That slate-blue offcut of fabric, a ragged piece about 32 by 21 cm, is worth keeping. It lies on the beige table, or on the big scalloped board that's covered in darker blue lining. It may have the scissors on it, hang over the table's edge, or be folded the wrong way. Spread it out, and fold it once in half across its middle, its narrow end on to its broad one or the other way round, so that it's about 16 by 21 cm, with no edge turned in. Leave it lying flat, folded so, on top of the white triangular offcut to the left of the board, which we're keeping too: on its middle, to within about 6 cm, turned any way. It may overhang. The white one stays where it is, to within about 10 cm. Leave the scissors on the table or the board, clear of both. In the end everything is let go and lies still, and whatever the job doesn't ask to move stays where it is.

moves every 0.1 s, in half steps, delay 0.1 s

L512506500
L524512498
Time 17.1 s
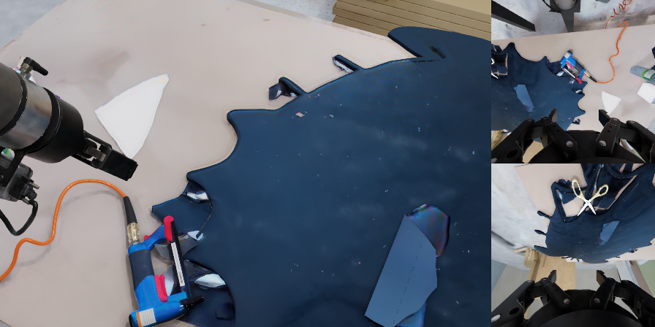C552 R608630255546555569416501554087 L454633355525589539415500553088

L555526497498500501500
L582538496
L622556495495500503500
L655570493495500503500
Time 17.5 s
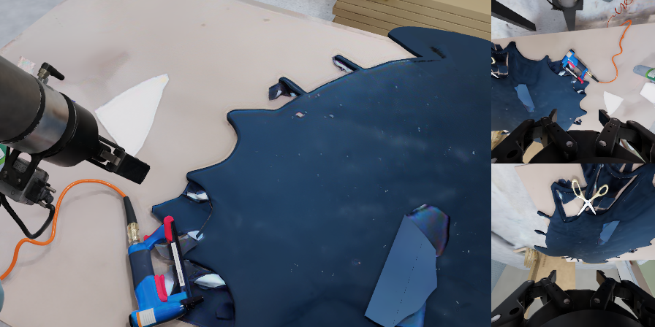C552 R608630255546555569416501554087 L461636354524589539415500553088

L682582492493498504500
L699592490493498504500
L708596489493498504500
L714600488494498506500
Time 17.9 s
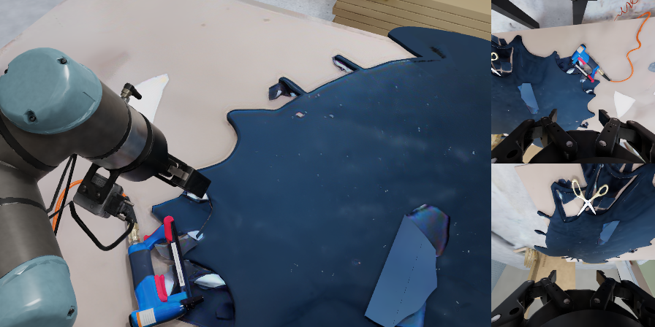C552 R608630255546555569416501554087 L483646354523590536415500553088

L716600487494500506500
L719598488493500504500
L719598488493500504500
L719598488493498504500
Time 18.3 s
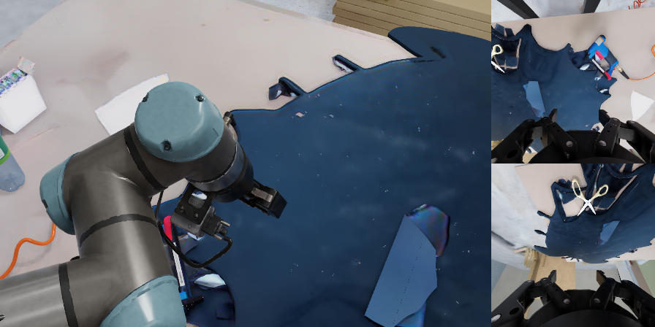C552 R608630255546555569416501554087 L508658352521592534415500552088

L719600488493498504500
L719600488493498504500
L719600488493498504500
L719600488493500504500
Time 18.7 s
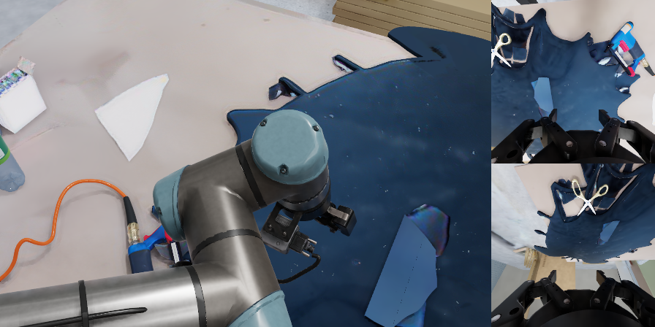C552 R608630255546555569416501554087 L535670351519593531414500552088

L719600488493500504500
L719602488493500504500
L717600489493500504500
L715600490493498504500
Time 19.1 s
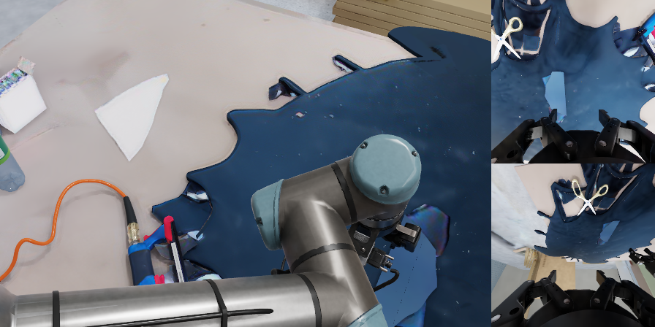C552 R608630255546555569416501554087 L561681350517594528414500552088

L693590491493498504500
L671582491495498503500
L634566491
L603550492
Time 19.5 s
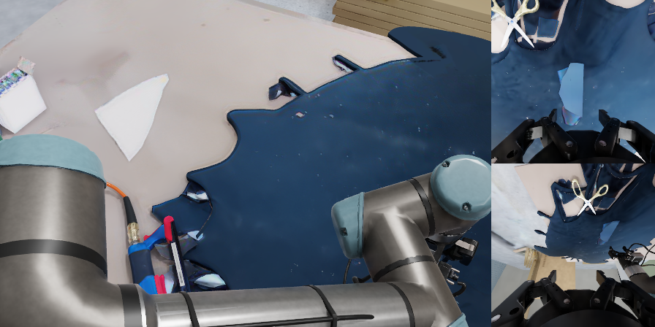C552 R608630255546555569416501554087 L583692349516595526414500551088

L568534495
L541520496
L521512497
L511506499
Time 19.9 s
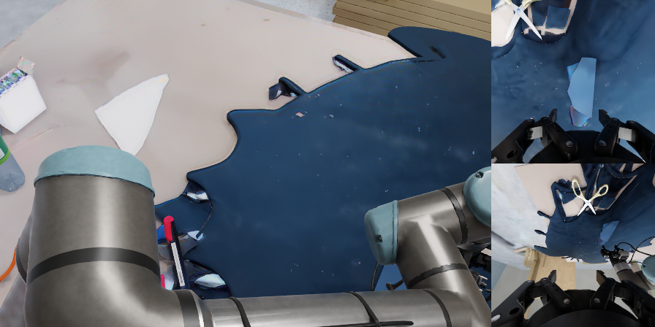C552 R608630255546555569416501554087 L591695349515595526414500551088

L506504499
hold
hold
hold
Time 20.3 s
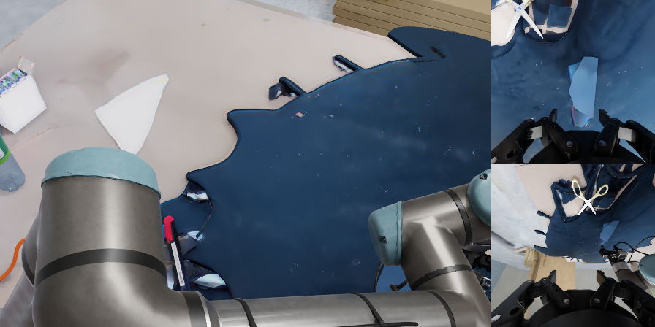C552 R608630255546555569416501554087 L592696349515595526414500551088

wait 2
L494506494497506504494
L492514489494510506494
L483536473489524513478
L475558459483536518478
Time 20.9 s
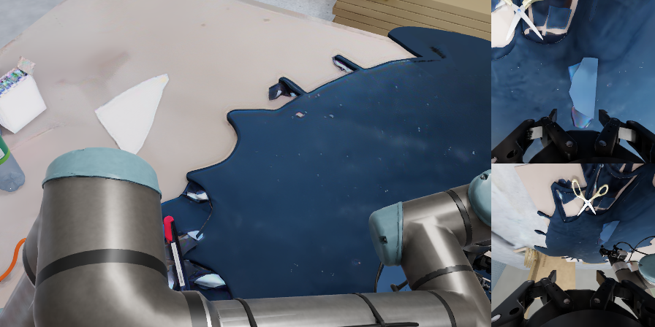C552 R608630255546555569416501554087 L592697347515596524415500553084

L462590439473556526460
L453614421465570533460
L453630423467568532460
L457640430470562528462
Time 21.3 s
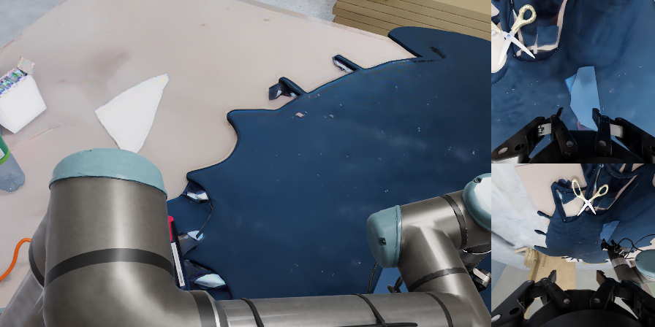C552 R608630255546555569416501554087 L587708340508599510430498572056

L469626451479544520472
L479610470486528512486
L488584486492514507491
L493562495496506505500
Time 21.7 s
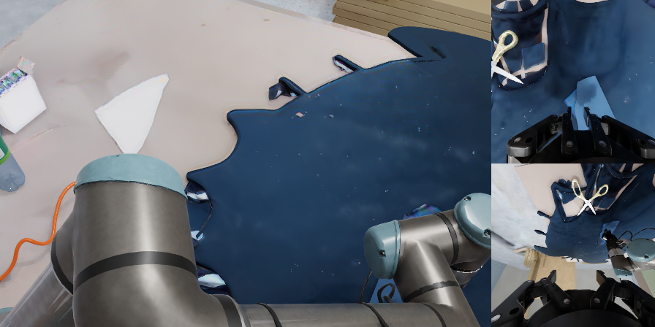C552 R608630255546555569416501554087 L584722334501600501444500583028

L496540500
L498524501
L498514501500500500472
L498508501500500500472
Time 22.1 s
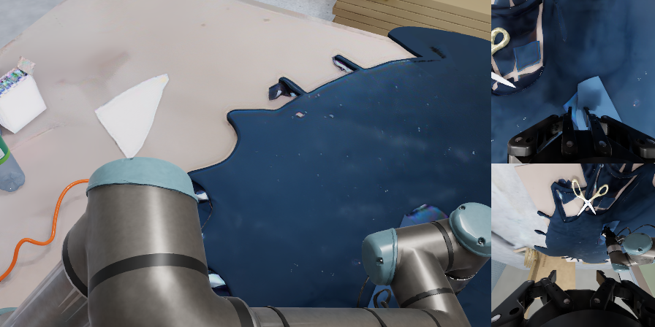C552 R608630255546555569416501554087 L584727333499600500445500583028

L498504501500500500472
L498504501
L498502501500500500482
L498502501500500500491
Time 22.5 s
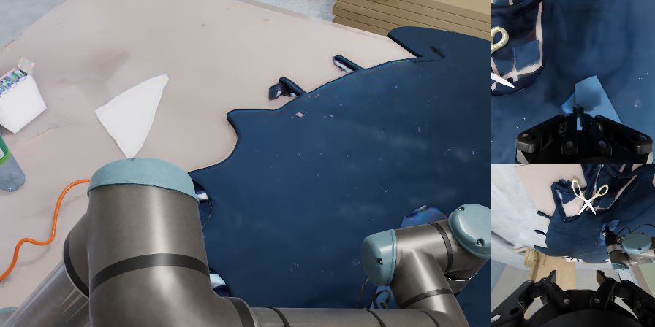C552 R608630255546555569416501554087 L584727333500600500445500583009

L498502501500500500491
L498500501500500500491
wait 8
L501490502504498495491
L501480502509496491492
L499454503520488482491
L501430502530482472492
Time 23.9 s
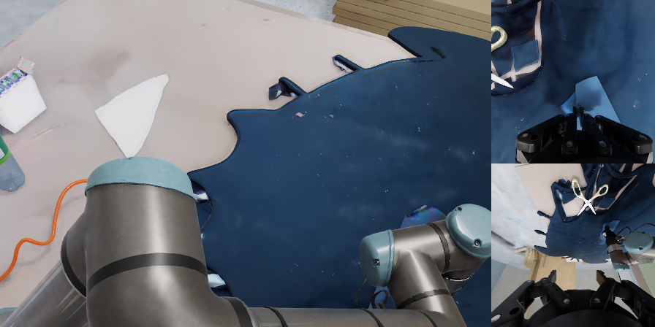C552 R608630255546555569416501554087 L583726334501600502444499583009

L495396503540472460492
L491370505546464450492
L484352509540460444492
L479342511529458441492
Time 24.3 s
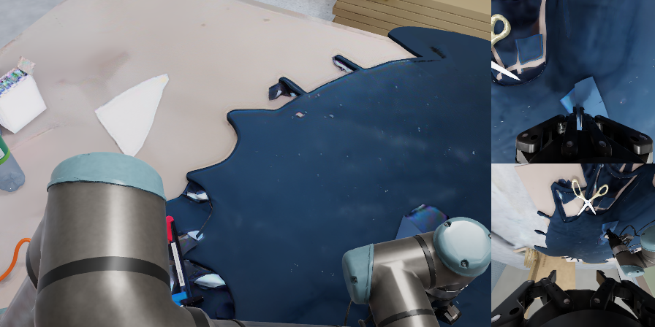C552 R608630255546555569416501554087 L583714335516597520434496575009

L468340517514458438492
L459342520500460436492
L434378534483464432492
L412414548472470427492
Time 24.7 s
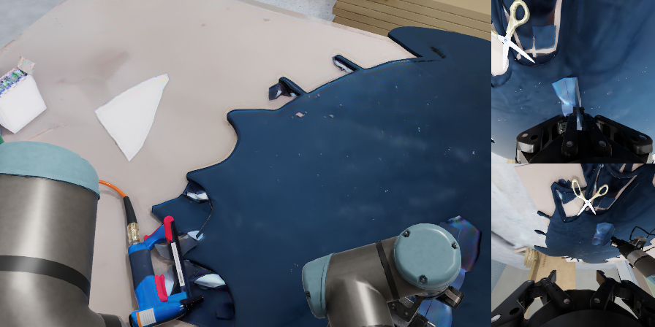C552 R608630255546555569416501554087 L579695337536589529423511563009

L396470556465480428492
L389514560463488431492
L391546559466496441492
L395568555469500451492
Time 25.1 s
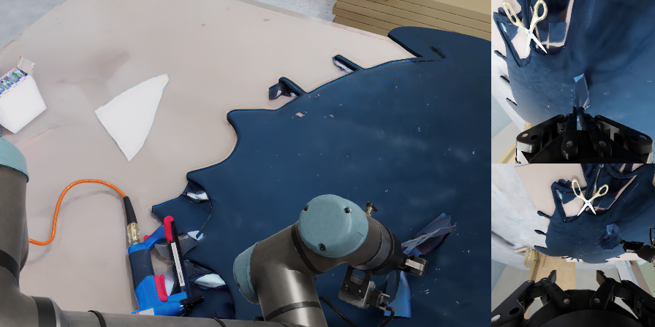C552 R608630255546555569416501554087 L567692344559578521426542552009

L405582552473504462492
L414590547477506469492
L423596542480508477492
L428598539485510481492
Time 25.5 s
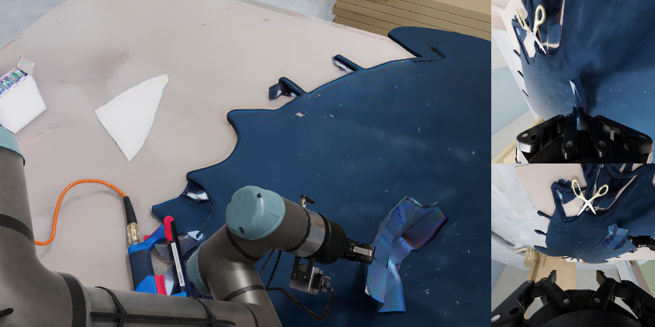C552 R608630255546555569416501554087 L556702350570570511434558548009

L434598538487510484492
L436598537488510486492
L446584531489508488492
L455572527491508491492
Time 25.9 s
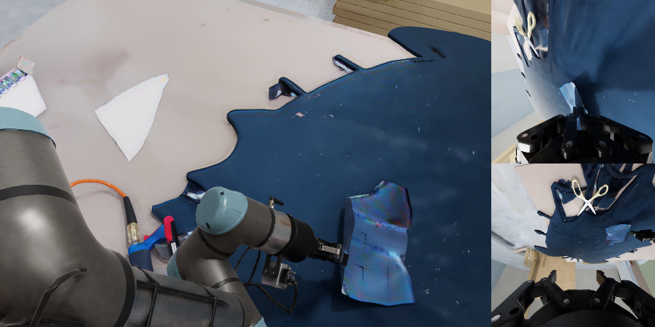C552 R608630255546555569416501554087 L548714355575566505440565547009

L468550517494504494492
L481532511495504496492
L489518506
L495510503
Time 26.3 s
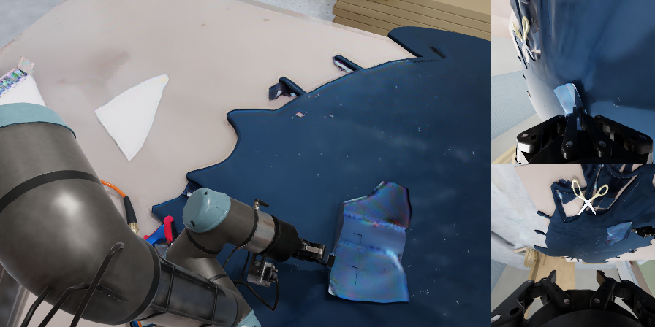C552 R608630255546555569416501554087 L544719357577564501443568546009

L498504501
hold
hold
hold
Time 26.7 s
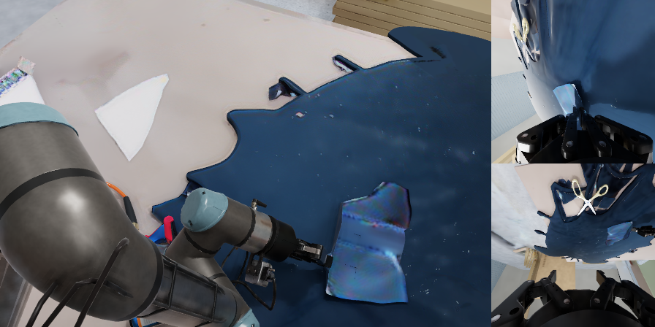C552 R608630255546555569416501554087 L544720357577564501443568546009

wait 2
L489502504
L479504507
L462500514500498500516
L446496518500500500516
L446458518501500502524
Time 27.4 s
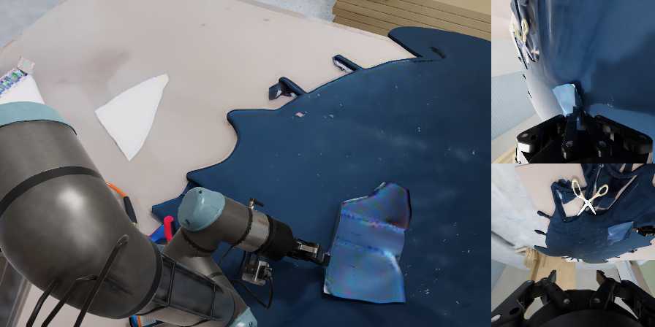C552 R608630255546555569416501554087 L541720358577564501443568546009

L448420517501502502524
L485404497511524517522
L518400479523548531509
L551420461533570544505
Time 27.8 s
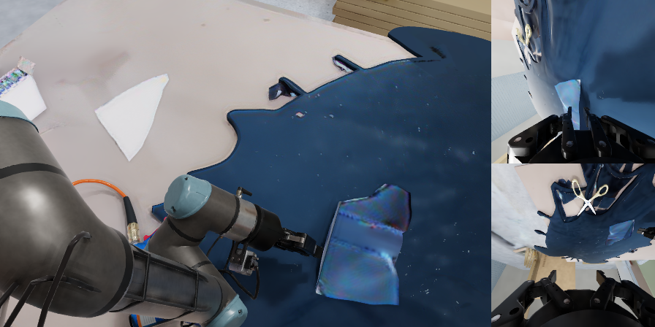C552 R608630255546555569416501554087 L537712359575566499443565550033

L574440448539584551500
L584458441542594557500
L589470438544598560500
L591474437545600562500
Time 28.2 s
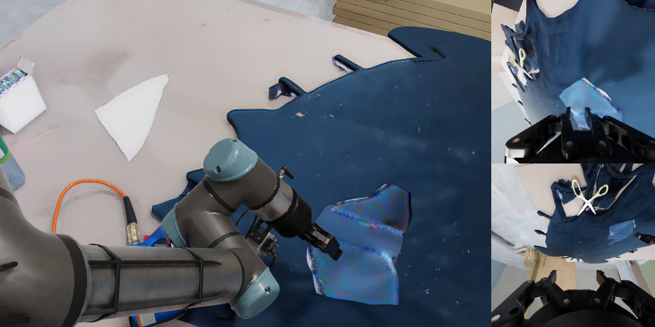C552 R608630255546555569416501554087 L546706354556582488454543578034

L591476437545600562500
L590478440545600562500
L590482440545598562500
L584482445540590556500
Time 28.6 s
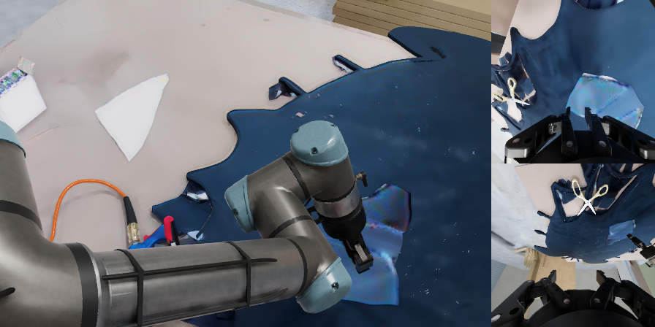C552 R608630255546555569416501554087 L558704347527595488483517597034

L576484452537582551500
L560486460528564539500
L546490471522548531500
L530494479513530520500
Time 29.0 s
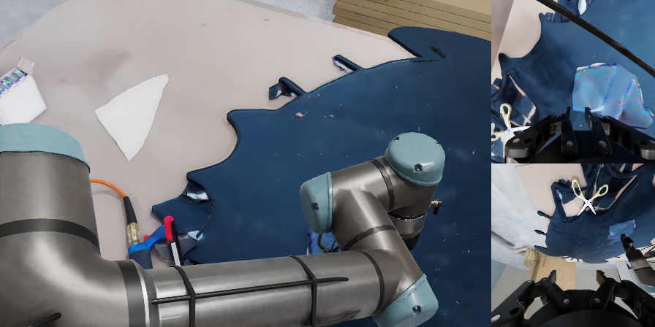C552 R608630255546555569416501554087 L567702341505600497513503599034

L516496487508518511500
L508498493504510507500
L504500495502504504500
hold
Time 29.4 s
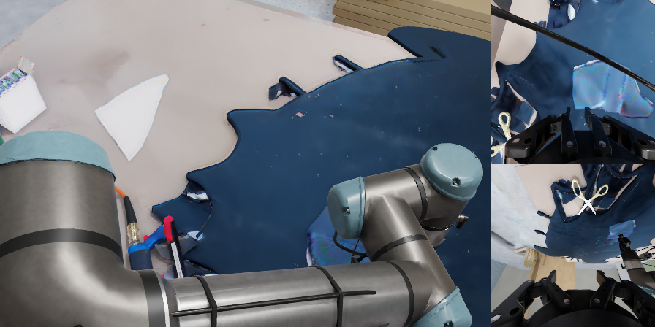C552 R608630255546555569416501554087 L569701340500600500520500598034

hold
hold
hold
hold
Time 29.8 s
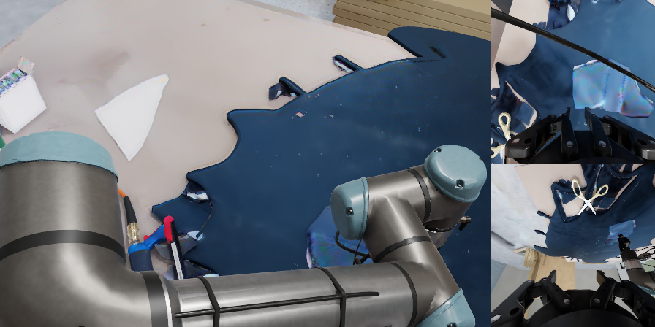C552 R608630255546555569416501554087 L569701340500600500520500598034

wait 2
L491510500
L484520500
L462552500
L442576502
L433606502
L428630502500498500500
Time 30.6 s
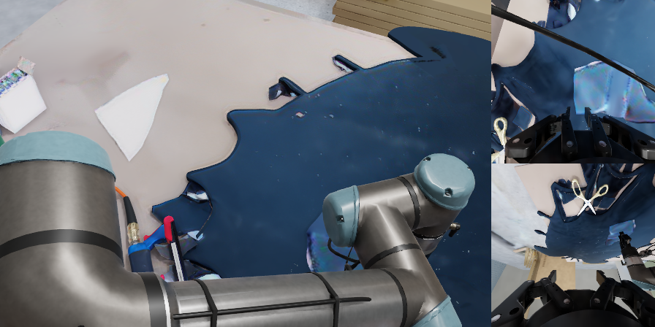C552 R608630255546555569416501554087 L564709340499600500520500598034

L445624503
L462614502
L476590502
L487568500
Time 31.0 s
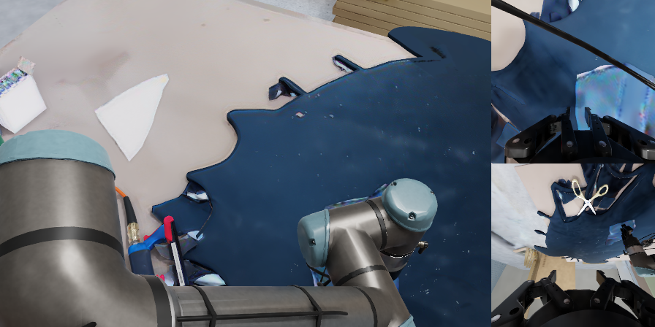C552 R608630255546555569416501554087 L558723340499600500519500598034

L492544502
L496528500
L496516502500500500466
L498508501500500500466
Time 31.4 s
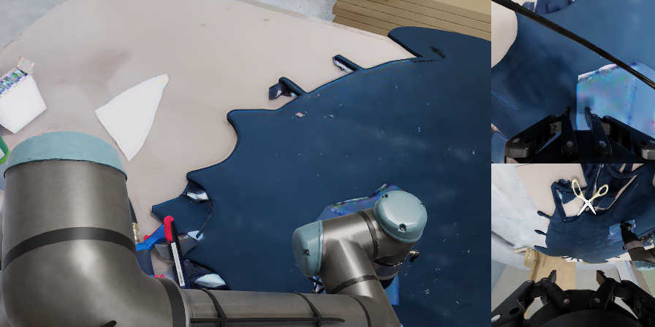C552 R608630255546555569416501554087 L558728340499600500519500598034

L498504501500500500466
hold
L498502501500500500476
L498502501500500500491
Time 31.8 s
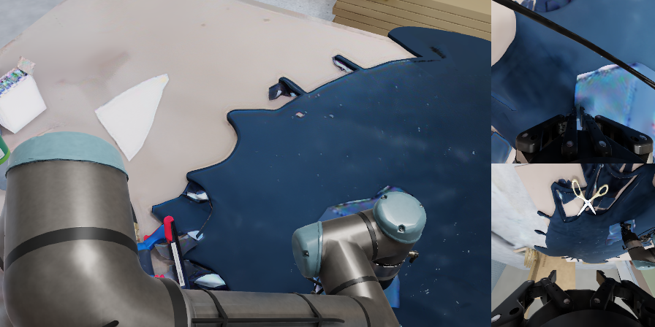C552 R608630255546555569416501554087 L558728340500600500519500598009

L498502501500500500492
L498502501500500500491
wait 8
L500488500
L500476500
L489446506500506500491
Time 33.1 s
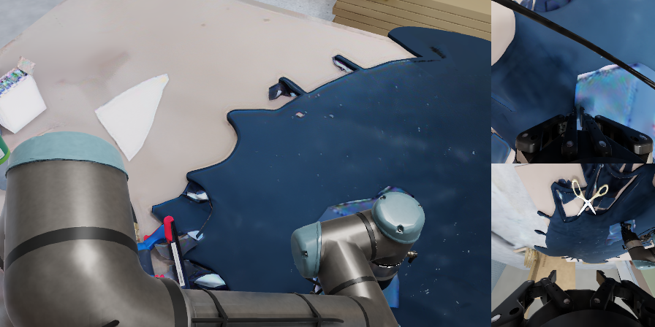C552 R608630255546555569416501554087 L557729340499600500519500598009

L480416513499514498491
L447402533501534497491
L417398548501552497491
L387416564501568497491
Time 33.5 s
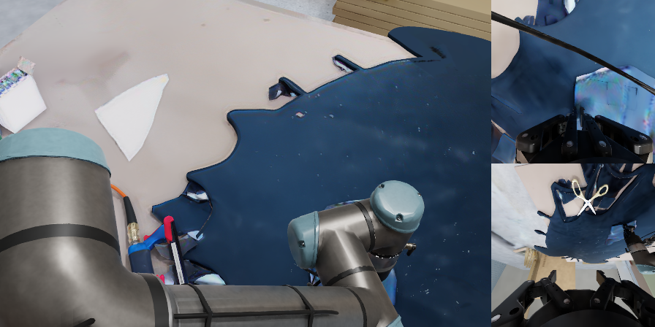C552 R608630255546555569416501554087 L553720342499600500528500596009

L364438576499580498491
L355458590500586500491
L354474600500590500491
L358484611500592500491
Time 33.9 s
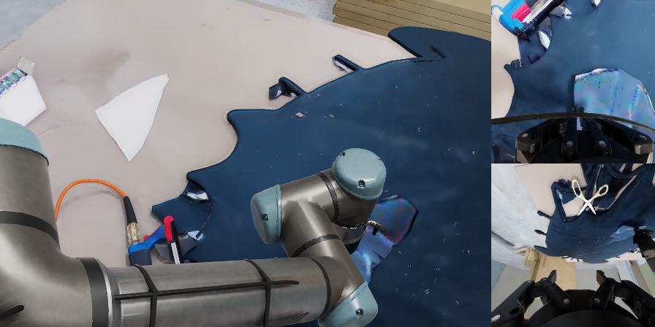C552 R608630255546555569416501554087 L537713352499600500558501582009

L365490621501592497491
L374492632501590497491
L383492641501588497491
L392492650501584497491
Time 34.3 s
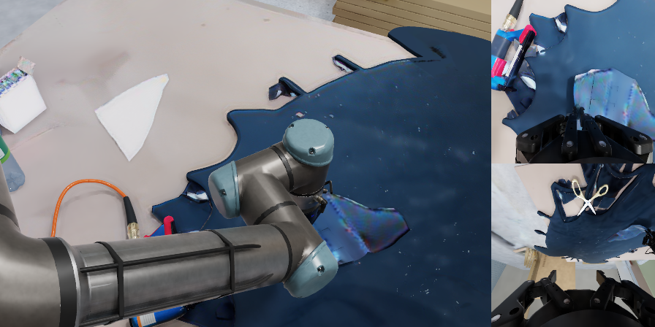C552 R608630255546555569416501554087 L520713367499600500584501554009

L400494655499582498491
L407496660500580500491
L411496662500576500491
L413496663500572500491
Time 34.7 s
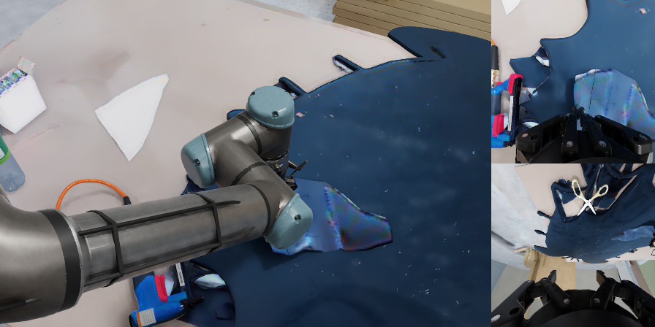C552 R608630255546555569416501554087 L508712385499600500597501523009

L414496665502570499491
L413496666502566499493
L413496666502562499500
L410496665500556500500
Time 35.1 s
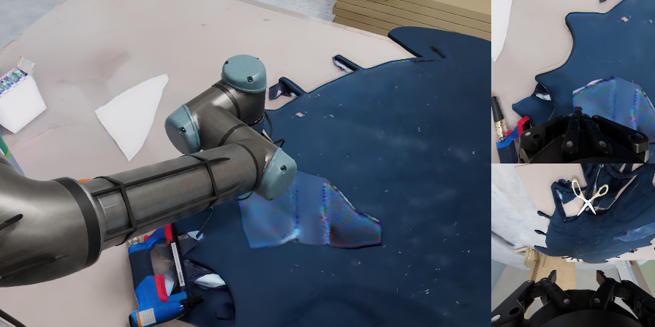C552 R608630255546555569416501554087 L498712405500600500600500494000

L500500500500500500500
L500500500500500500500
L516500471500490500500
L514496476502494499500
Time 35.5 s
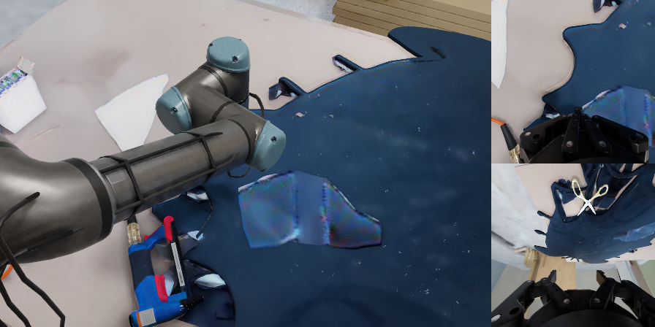C552 R608630255546555569416501554087 L494713411499600499599501487000

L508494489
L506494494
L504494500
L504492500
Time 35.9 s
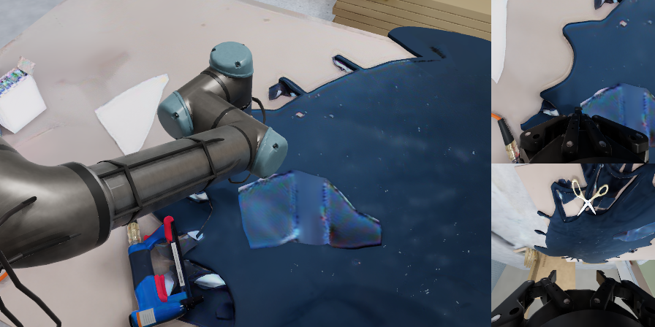C552 R608630255546555569416501554087 L495713410499600500599501488000

L504494500
L503494501
hold
hold
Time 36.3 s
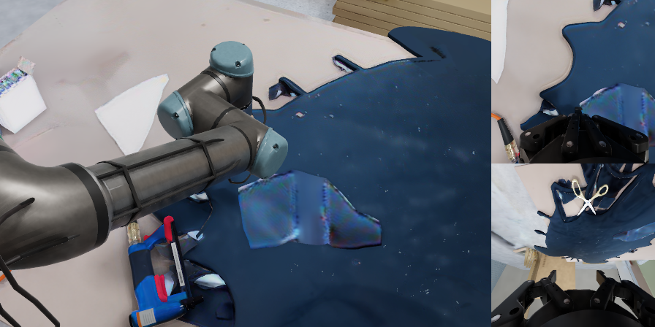C552 R608630255546555569416501554087 L495712410500600500599501488000

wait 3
L502500492500496500500
L506500481
L514496451500486500514
L521496425500480500511
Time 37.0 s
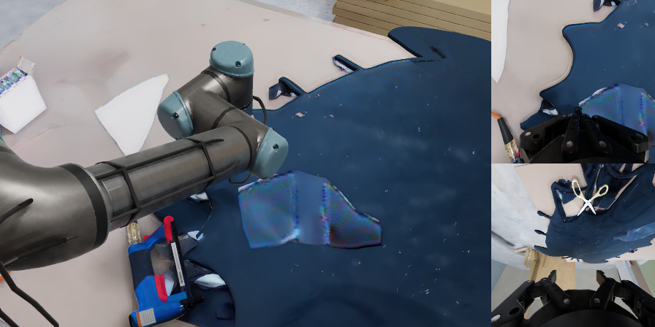C552 R608630255546555569416501554087 L496712408500600500599500489000

L533492389499470498523
L541490362499464498523
L542488356499462498523
L541488357499462498519
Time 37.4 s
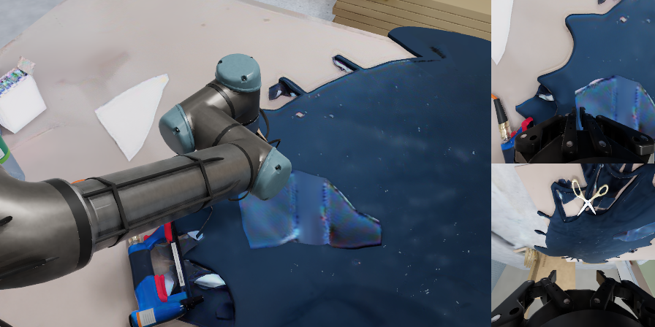C552 R608630255546555569416501554087 L500711395500600500600500502018

L533492384500470500516
L524494410500476500511
L516496441500484500507
L508498464500490500500
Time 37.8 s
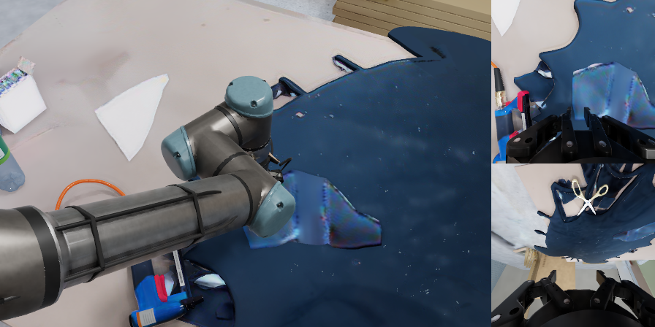C552 R608630255546555569416501554087 L504710382500600500599500514033

L504500482
L501500490
L500502496
hold
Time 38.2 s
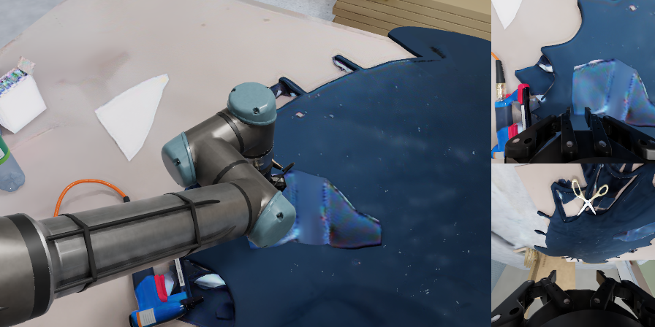C552 R608630255546555569416501554087 L504709380500600500599500516034

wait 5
L498506508
L494512515
L483532536
L475552555
L473576560
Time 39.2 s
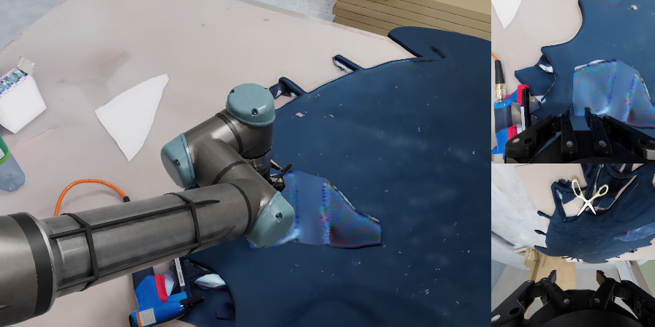C552 R608630255546555569416501554087 L503712382500600500599500516034

L474596557
L482596542
L488588527
L492572514
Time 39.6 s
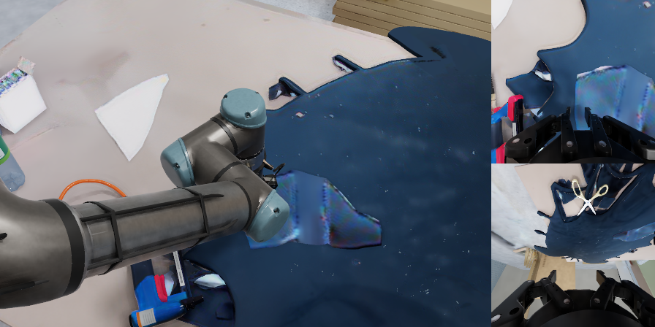C552 R608630255546555569416501554087 L501722388501600500599499516034

L494556506
L496538502
L498524501
L498514501498500501466
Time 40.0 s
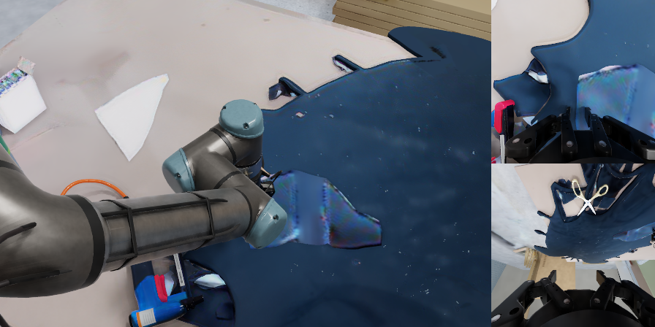C552 R608630255546555569416501554087 L500728389501600500599499516034

L498508501498500501466
L498506501498500501466
L498504501
L497504499501500502476
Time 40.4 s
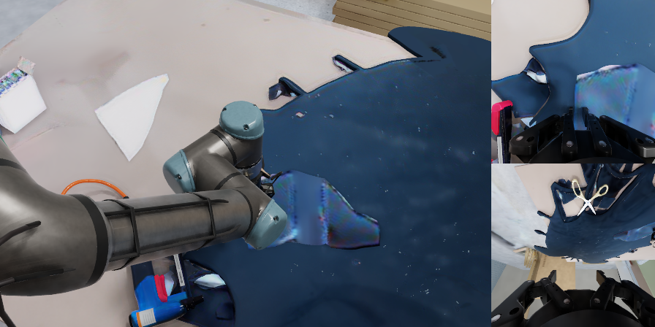C552 R608630255546555569416501554087 L500728389501600500599499516014

L496500497501500502487
L496498497500500500491
L496498497500500500491
L496498497500500500491
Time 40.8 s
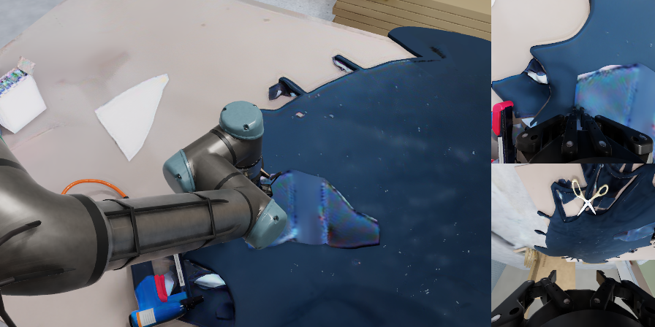C552 R608630255546555569416501554087 L500728389500600500599500516009

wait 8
L502488499
L502476499
L498444513500506500491
L496416527500512500491
L483404564500524500491
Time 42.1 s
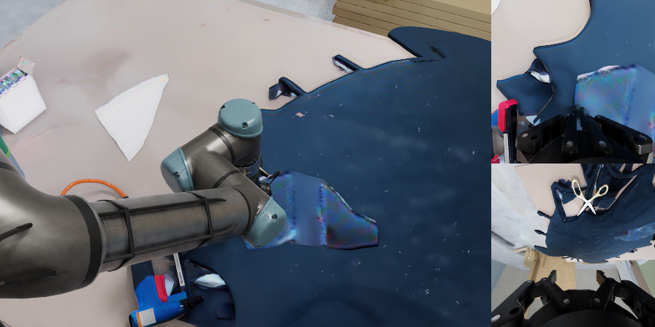C552 R608630255546555569416501554087 L499724389500600500599500515009

L470402596500536500491
L454422625500546500491
L441442643500552500491
L429468655500552500491
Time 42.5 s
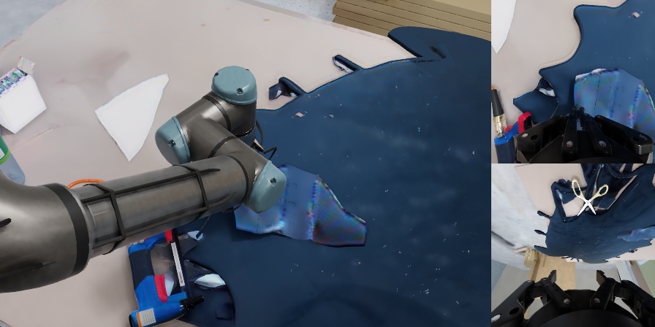C552 R608630255546555569416501554087 L495713401500600500600500500009

L420484659500552500491
L412492660500548500491
L406498658500544500491
L396500652500538500491
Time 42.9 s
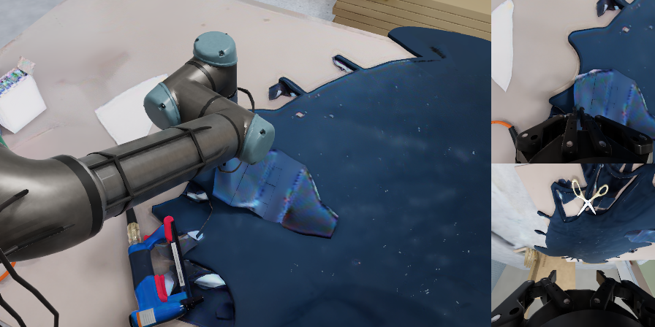C552 R608630255546555569416501554087 L486711420500600500598500479009

L389502647500532500491
L380502640500526500491
L374504632500522500491
L366504625500518500491
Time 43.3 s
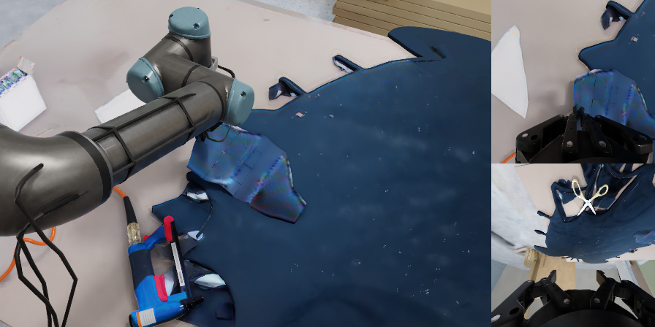C552 R608630255546555569416501554087 L472711437500600500594500466009

L360504619500514500491
L354504613500512500491
L351502606500510500491
L346502602502508504491
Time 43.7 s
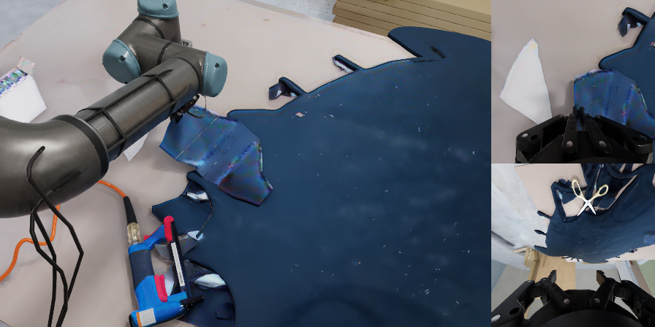C552 R608630255546555569416501554087 L455711451500600500592500461009

L344500598504506507491
L340494596507504512491
L339488594510504518491
L340484596514504522491
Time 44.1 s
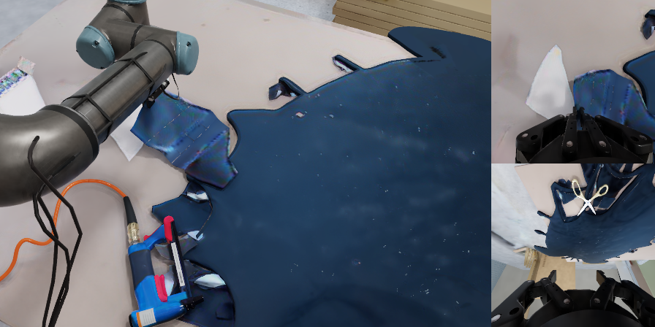C552 R608630255546555569416501554087 L437710463497600502591504458009

L341480598516506525491
L343480601517508527491
L346480606517510527491
L351482611517510527491
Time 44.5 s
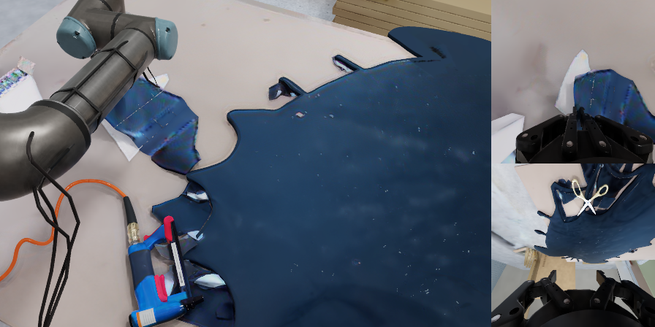C552 R608630255546555569416501554087 L418707475487599509589516457009

L353486614517512527491
L355492618517514527491
L357498621519514526491
L366502618518514524491
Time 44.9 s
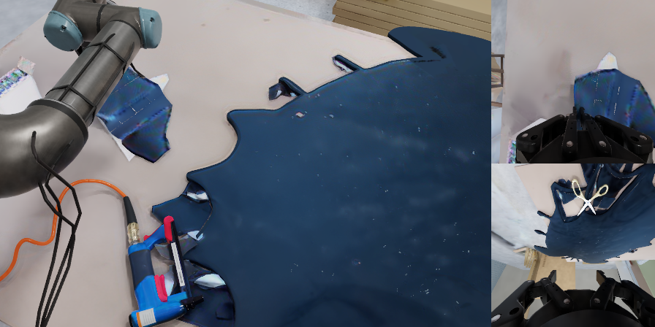C552 R608630255546555569416501554087 L400706489476596517584529454009

L373506614518514524491
L399508594515512519491
L420508575511510517491
L447506549507506510491
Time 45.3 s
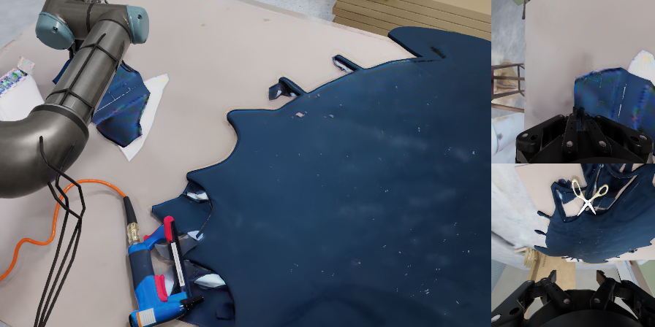C552 R608630255546555569416501554087 L386706501469592525578540452009

L469506531504504507491
L484504516
L491504509
L496506505
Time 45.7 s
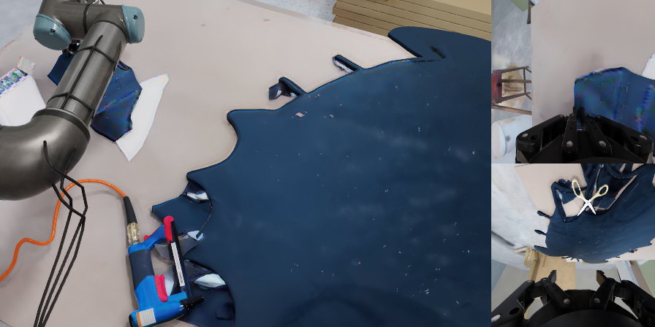C552 R608630255546555569416501554087 L382706505467590527576543451009

L499506503
L498506501
L500504500
hold
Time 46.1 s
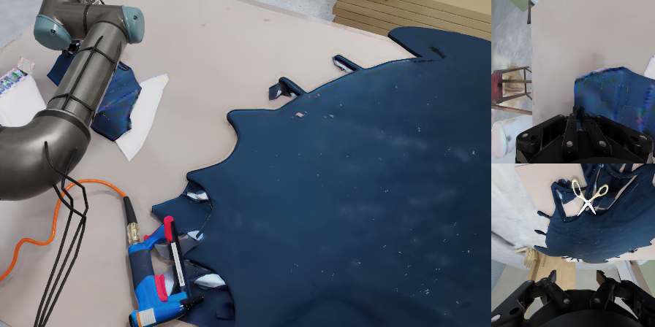C552 R608630255546555569416501554087 L382706505467590527576543451009

hold
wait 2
L508492493501504502491
L516484487504508503491
L536460467507514508491
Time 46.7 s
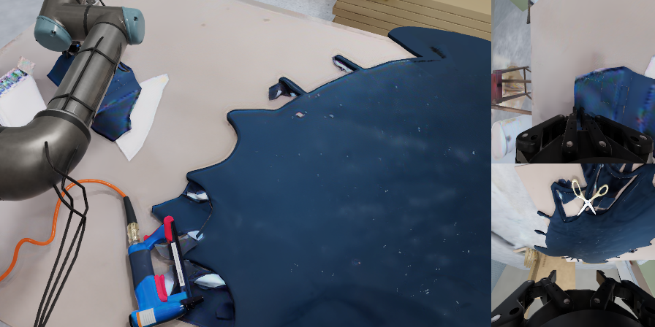C552 R608630255546555569416501554087 L382707505466590527575543450009

L557434451509518513491
L580422429511518521491
L597414411513518525491
L612422396513516527491
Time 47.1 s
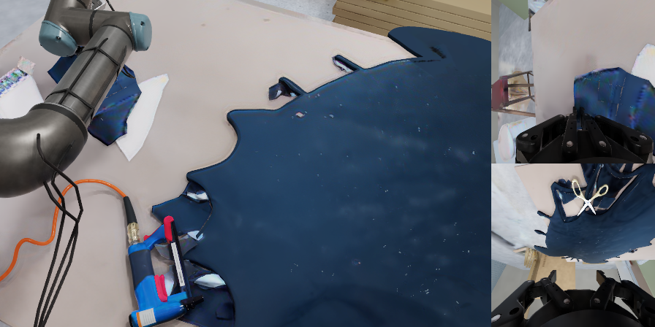C552 R608630255546555569416501554087 L389700499463587533569549447009

L622434386514516529491
L628458380514516529491
L631478376514516529491
L628512380513514527491
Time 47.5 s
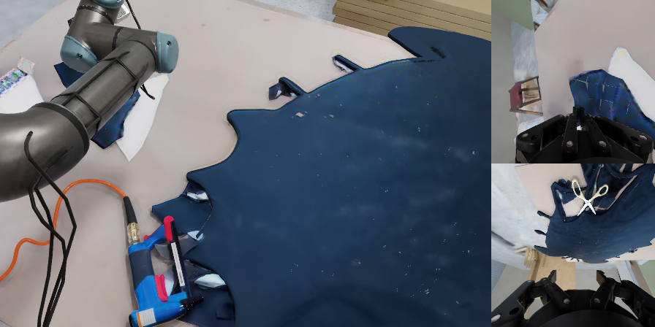C552 R608630255546555569416501554087 L404694485455580540559560446009

L625538382511514528491
L616568391509512525491
L608592398508512523491
L590606415506510519491
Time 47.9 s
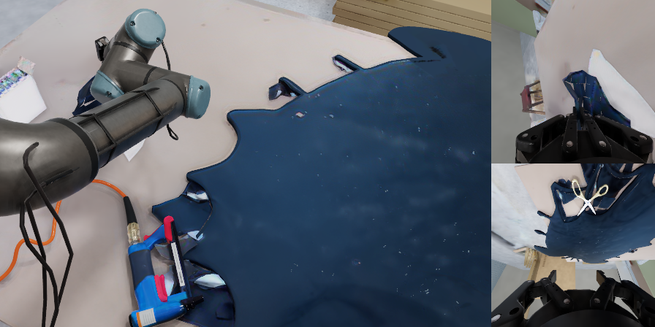C552 R608630255546555569416501554087 L419700472449573546548568445009

L575612429507510517491
L556598449505506513491
L541584462503504510491
L526558477504502507491
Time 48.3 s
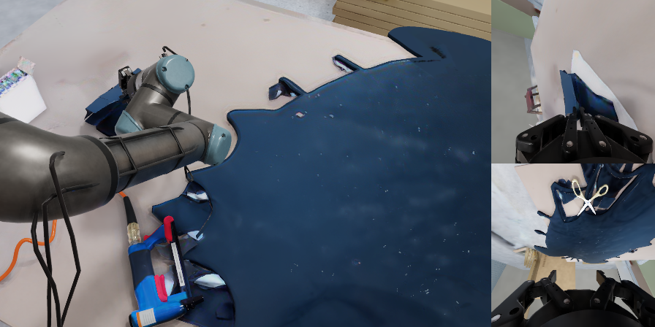C552 R608630255546555569416501554087 L427713464446568549542573445009

L516534487
L508518493
L505508497
L504504498
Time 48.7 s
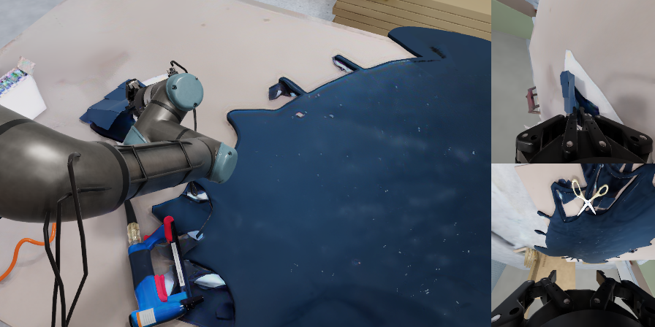C552 R608630255546555569416501554087 L429717462445567550540574446009

hold
hold
hold
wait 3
L498500501497500499525
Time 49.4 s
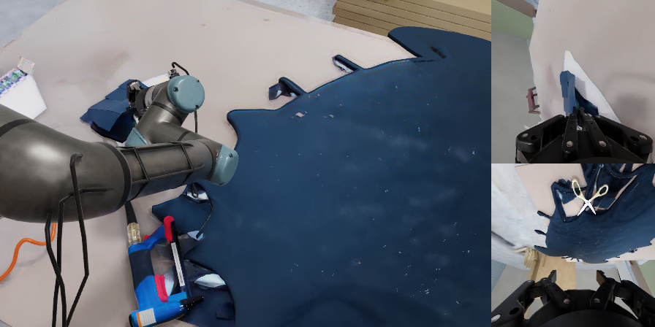C552 R608630255546555569416501554087 L429717462445566551540574446009

L498500501497500499525
L498500501499500498525
L499498503500500500525
L498498501500500500519
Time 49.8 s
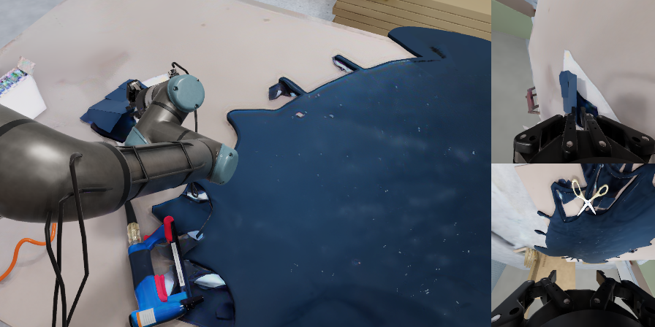C552 R608630255546555569416501554087 L429717462445567550540573445031

hold
hold
hold
hold
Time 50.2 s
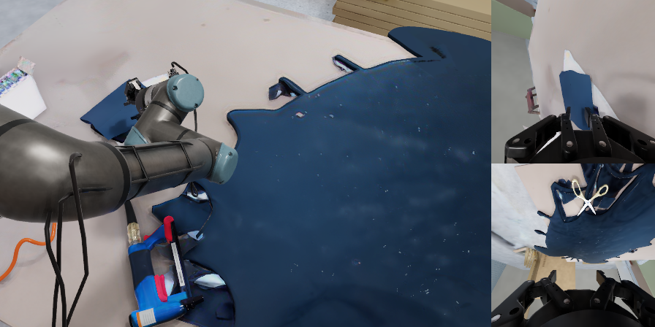C552 R608630255546555569416501554087 L429717462445567550540573445034

hold
hold
hold
hold
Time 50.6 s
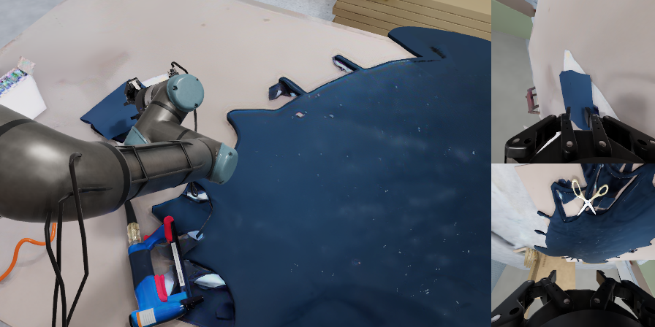C552 R608630255546555569416501554087 L429717462445567550540574445034

L504490498
L505480497
L510454493499500498500
L512430489498500496500
L494410494481500478500
L476398502466500462500
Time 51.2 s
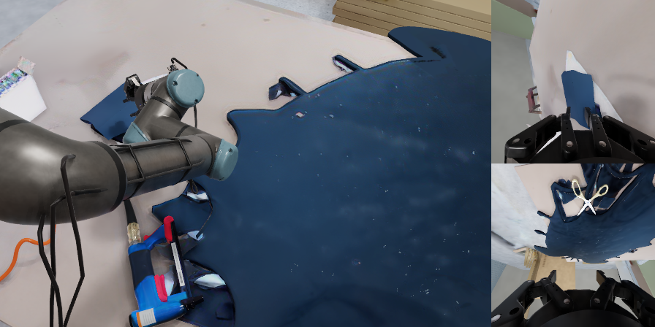C552 R608630255546555569416501554087 L430711461446568549541573445034

L452402512450500445500
L435408519438500431500
L427414521435500426500
L424420523434500424500
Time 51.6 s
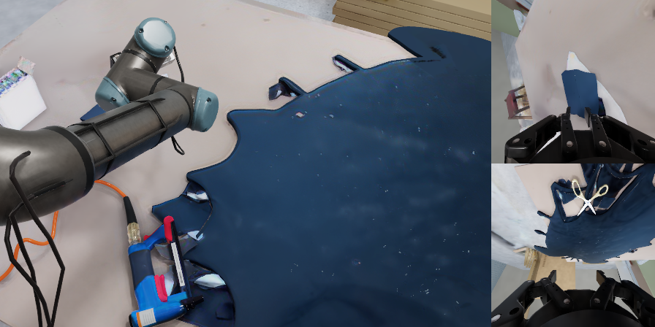C552 R608630255546555569416501554087 L424700463464588532555548432034

L429430520439500430500
L437442518446500438500
L450456513458500452500
L464468508469500464500
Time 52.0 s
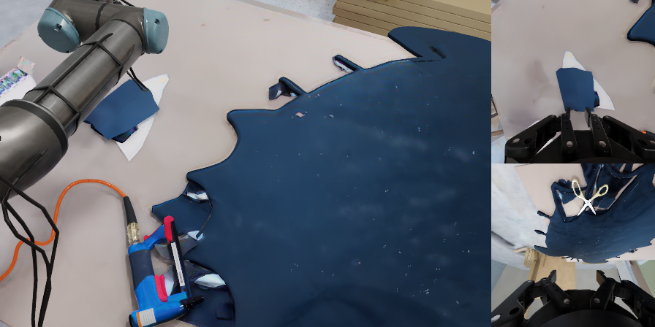C552 R608630255546555569416501554087 L416692466490599509564513424034

L476482506480500477500
L486490503488500486500
L492498502493500492500
hold
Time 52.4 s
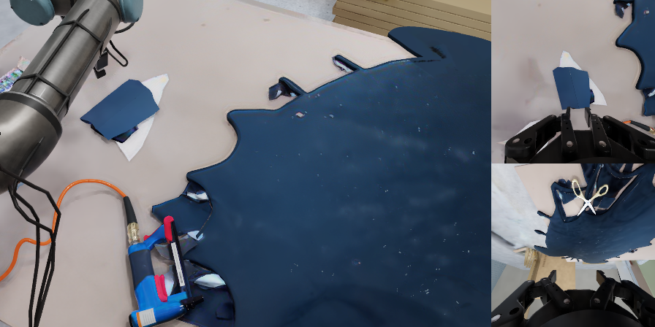C552 R608630255546555569416501554087 L413689466499600501564501423034

hold
L500504500
L500504500
hold
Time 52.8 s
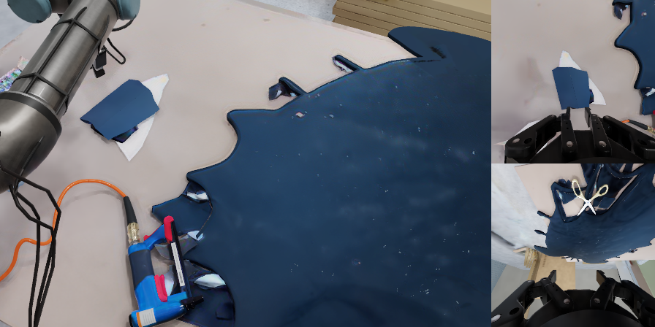C552 R608630255546555569416501554087 L413689467500600500564500423034

hold
hold
hold
hold
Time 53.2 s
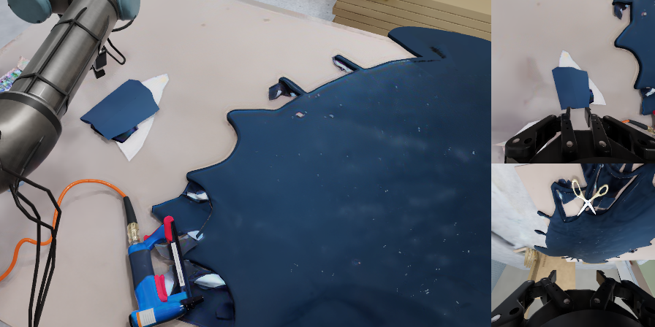C552 R608630255546555569416501554087 L413690467500600500564500423034

hold
hold
hold
hold
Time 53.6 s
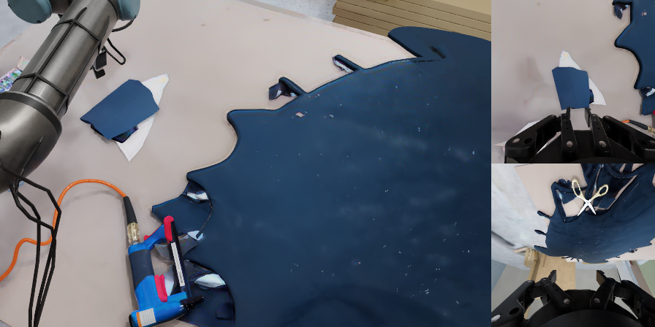C552 R608630255546555569416501554087 L413690467500600500564500423034

hold
hold
hold
hold
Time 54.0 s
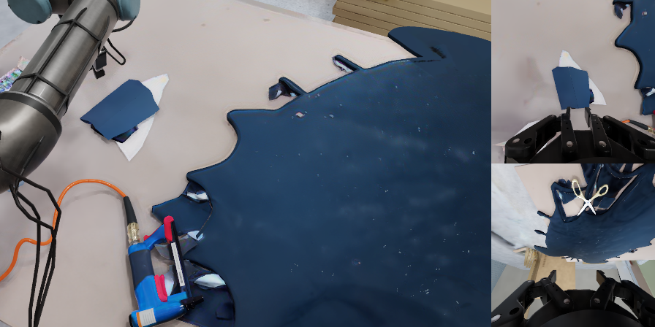C552 R608630255546555569416501554087 L413690467500600500564500423034

hold
hold
hold
hold
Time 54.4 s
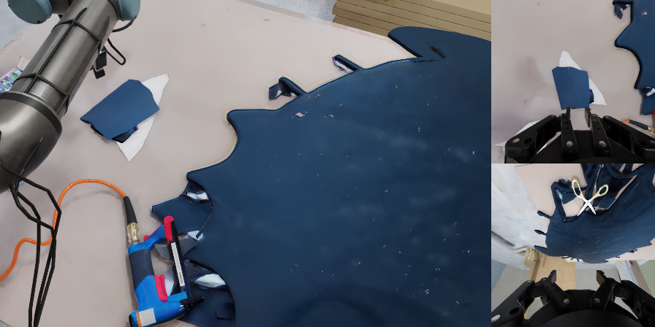C552 R608630255546555569416501554087 L413690467500600500564500423034

done
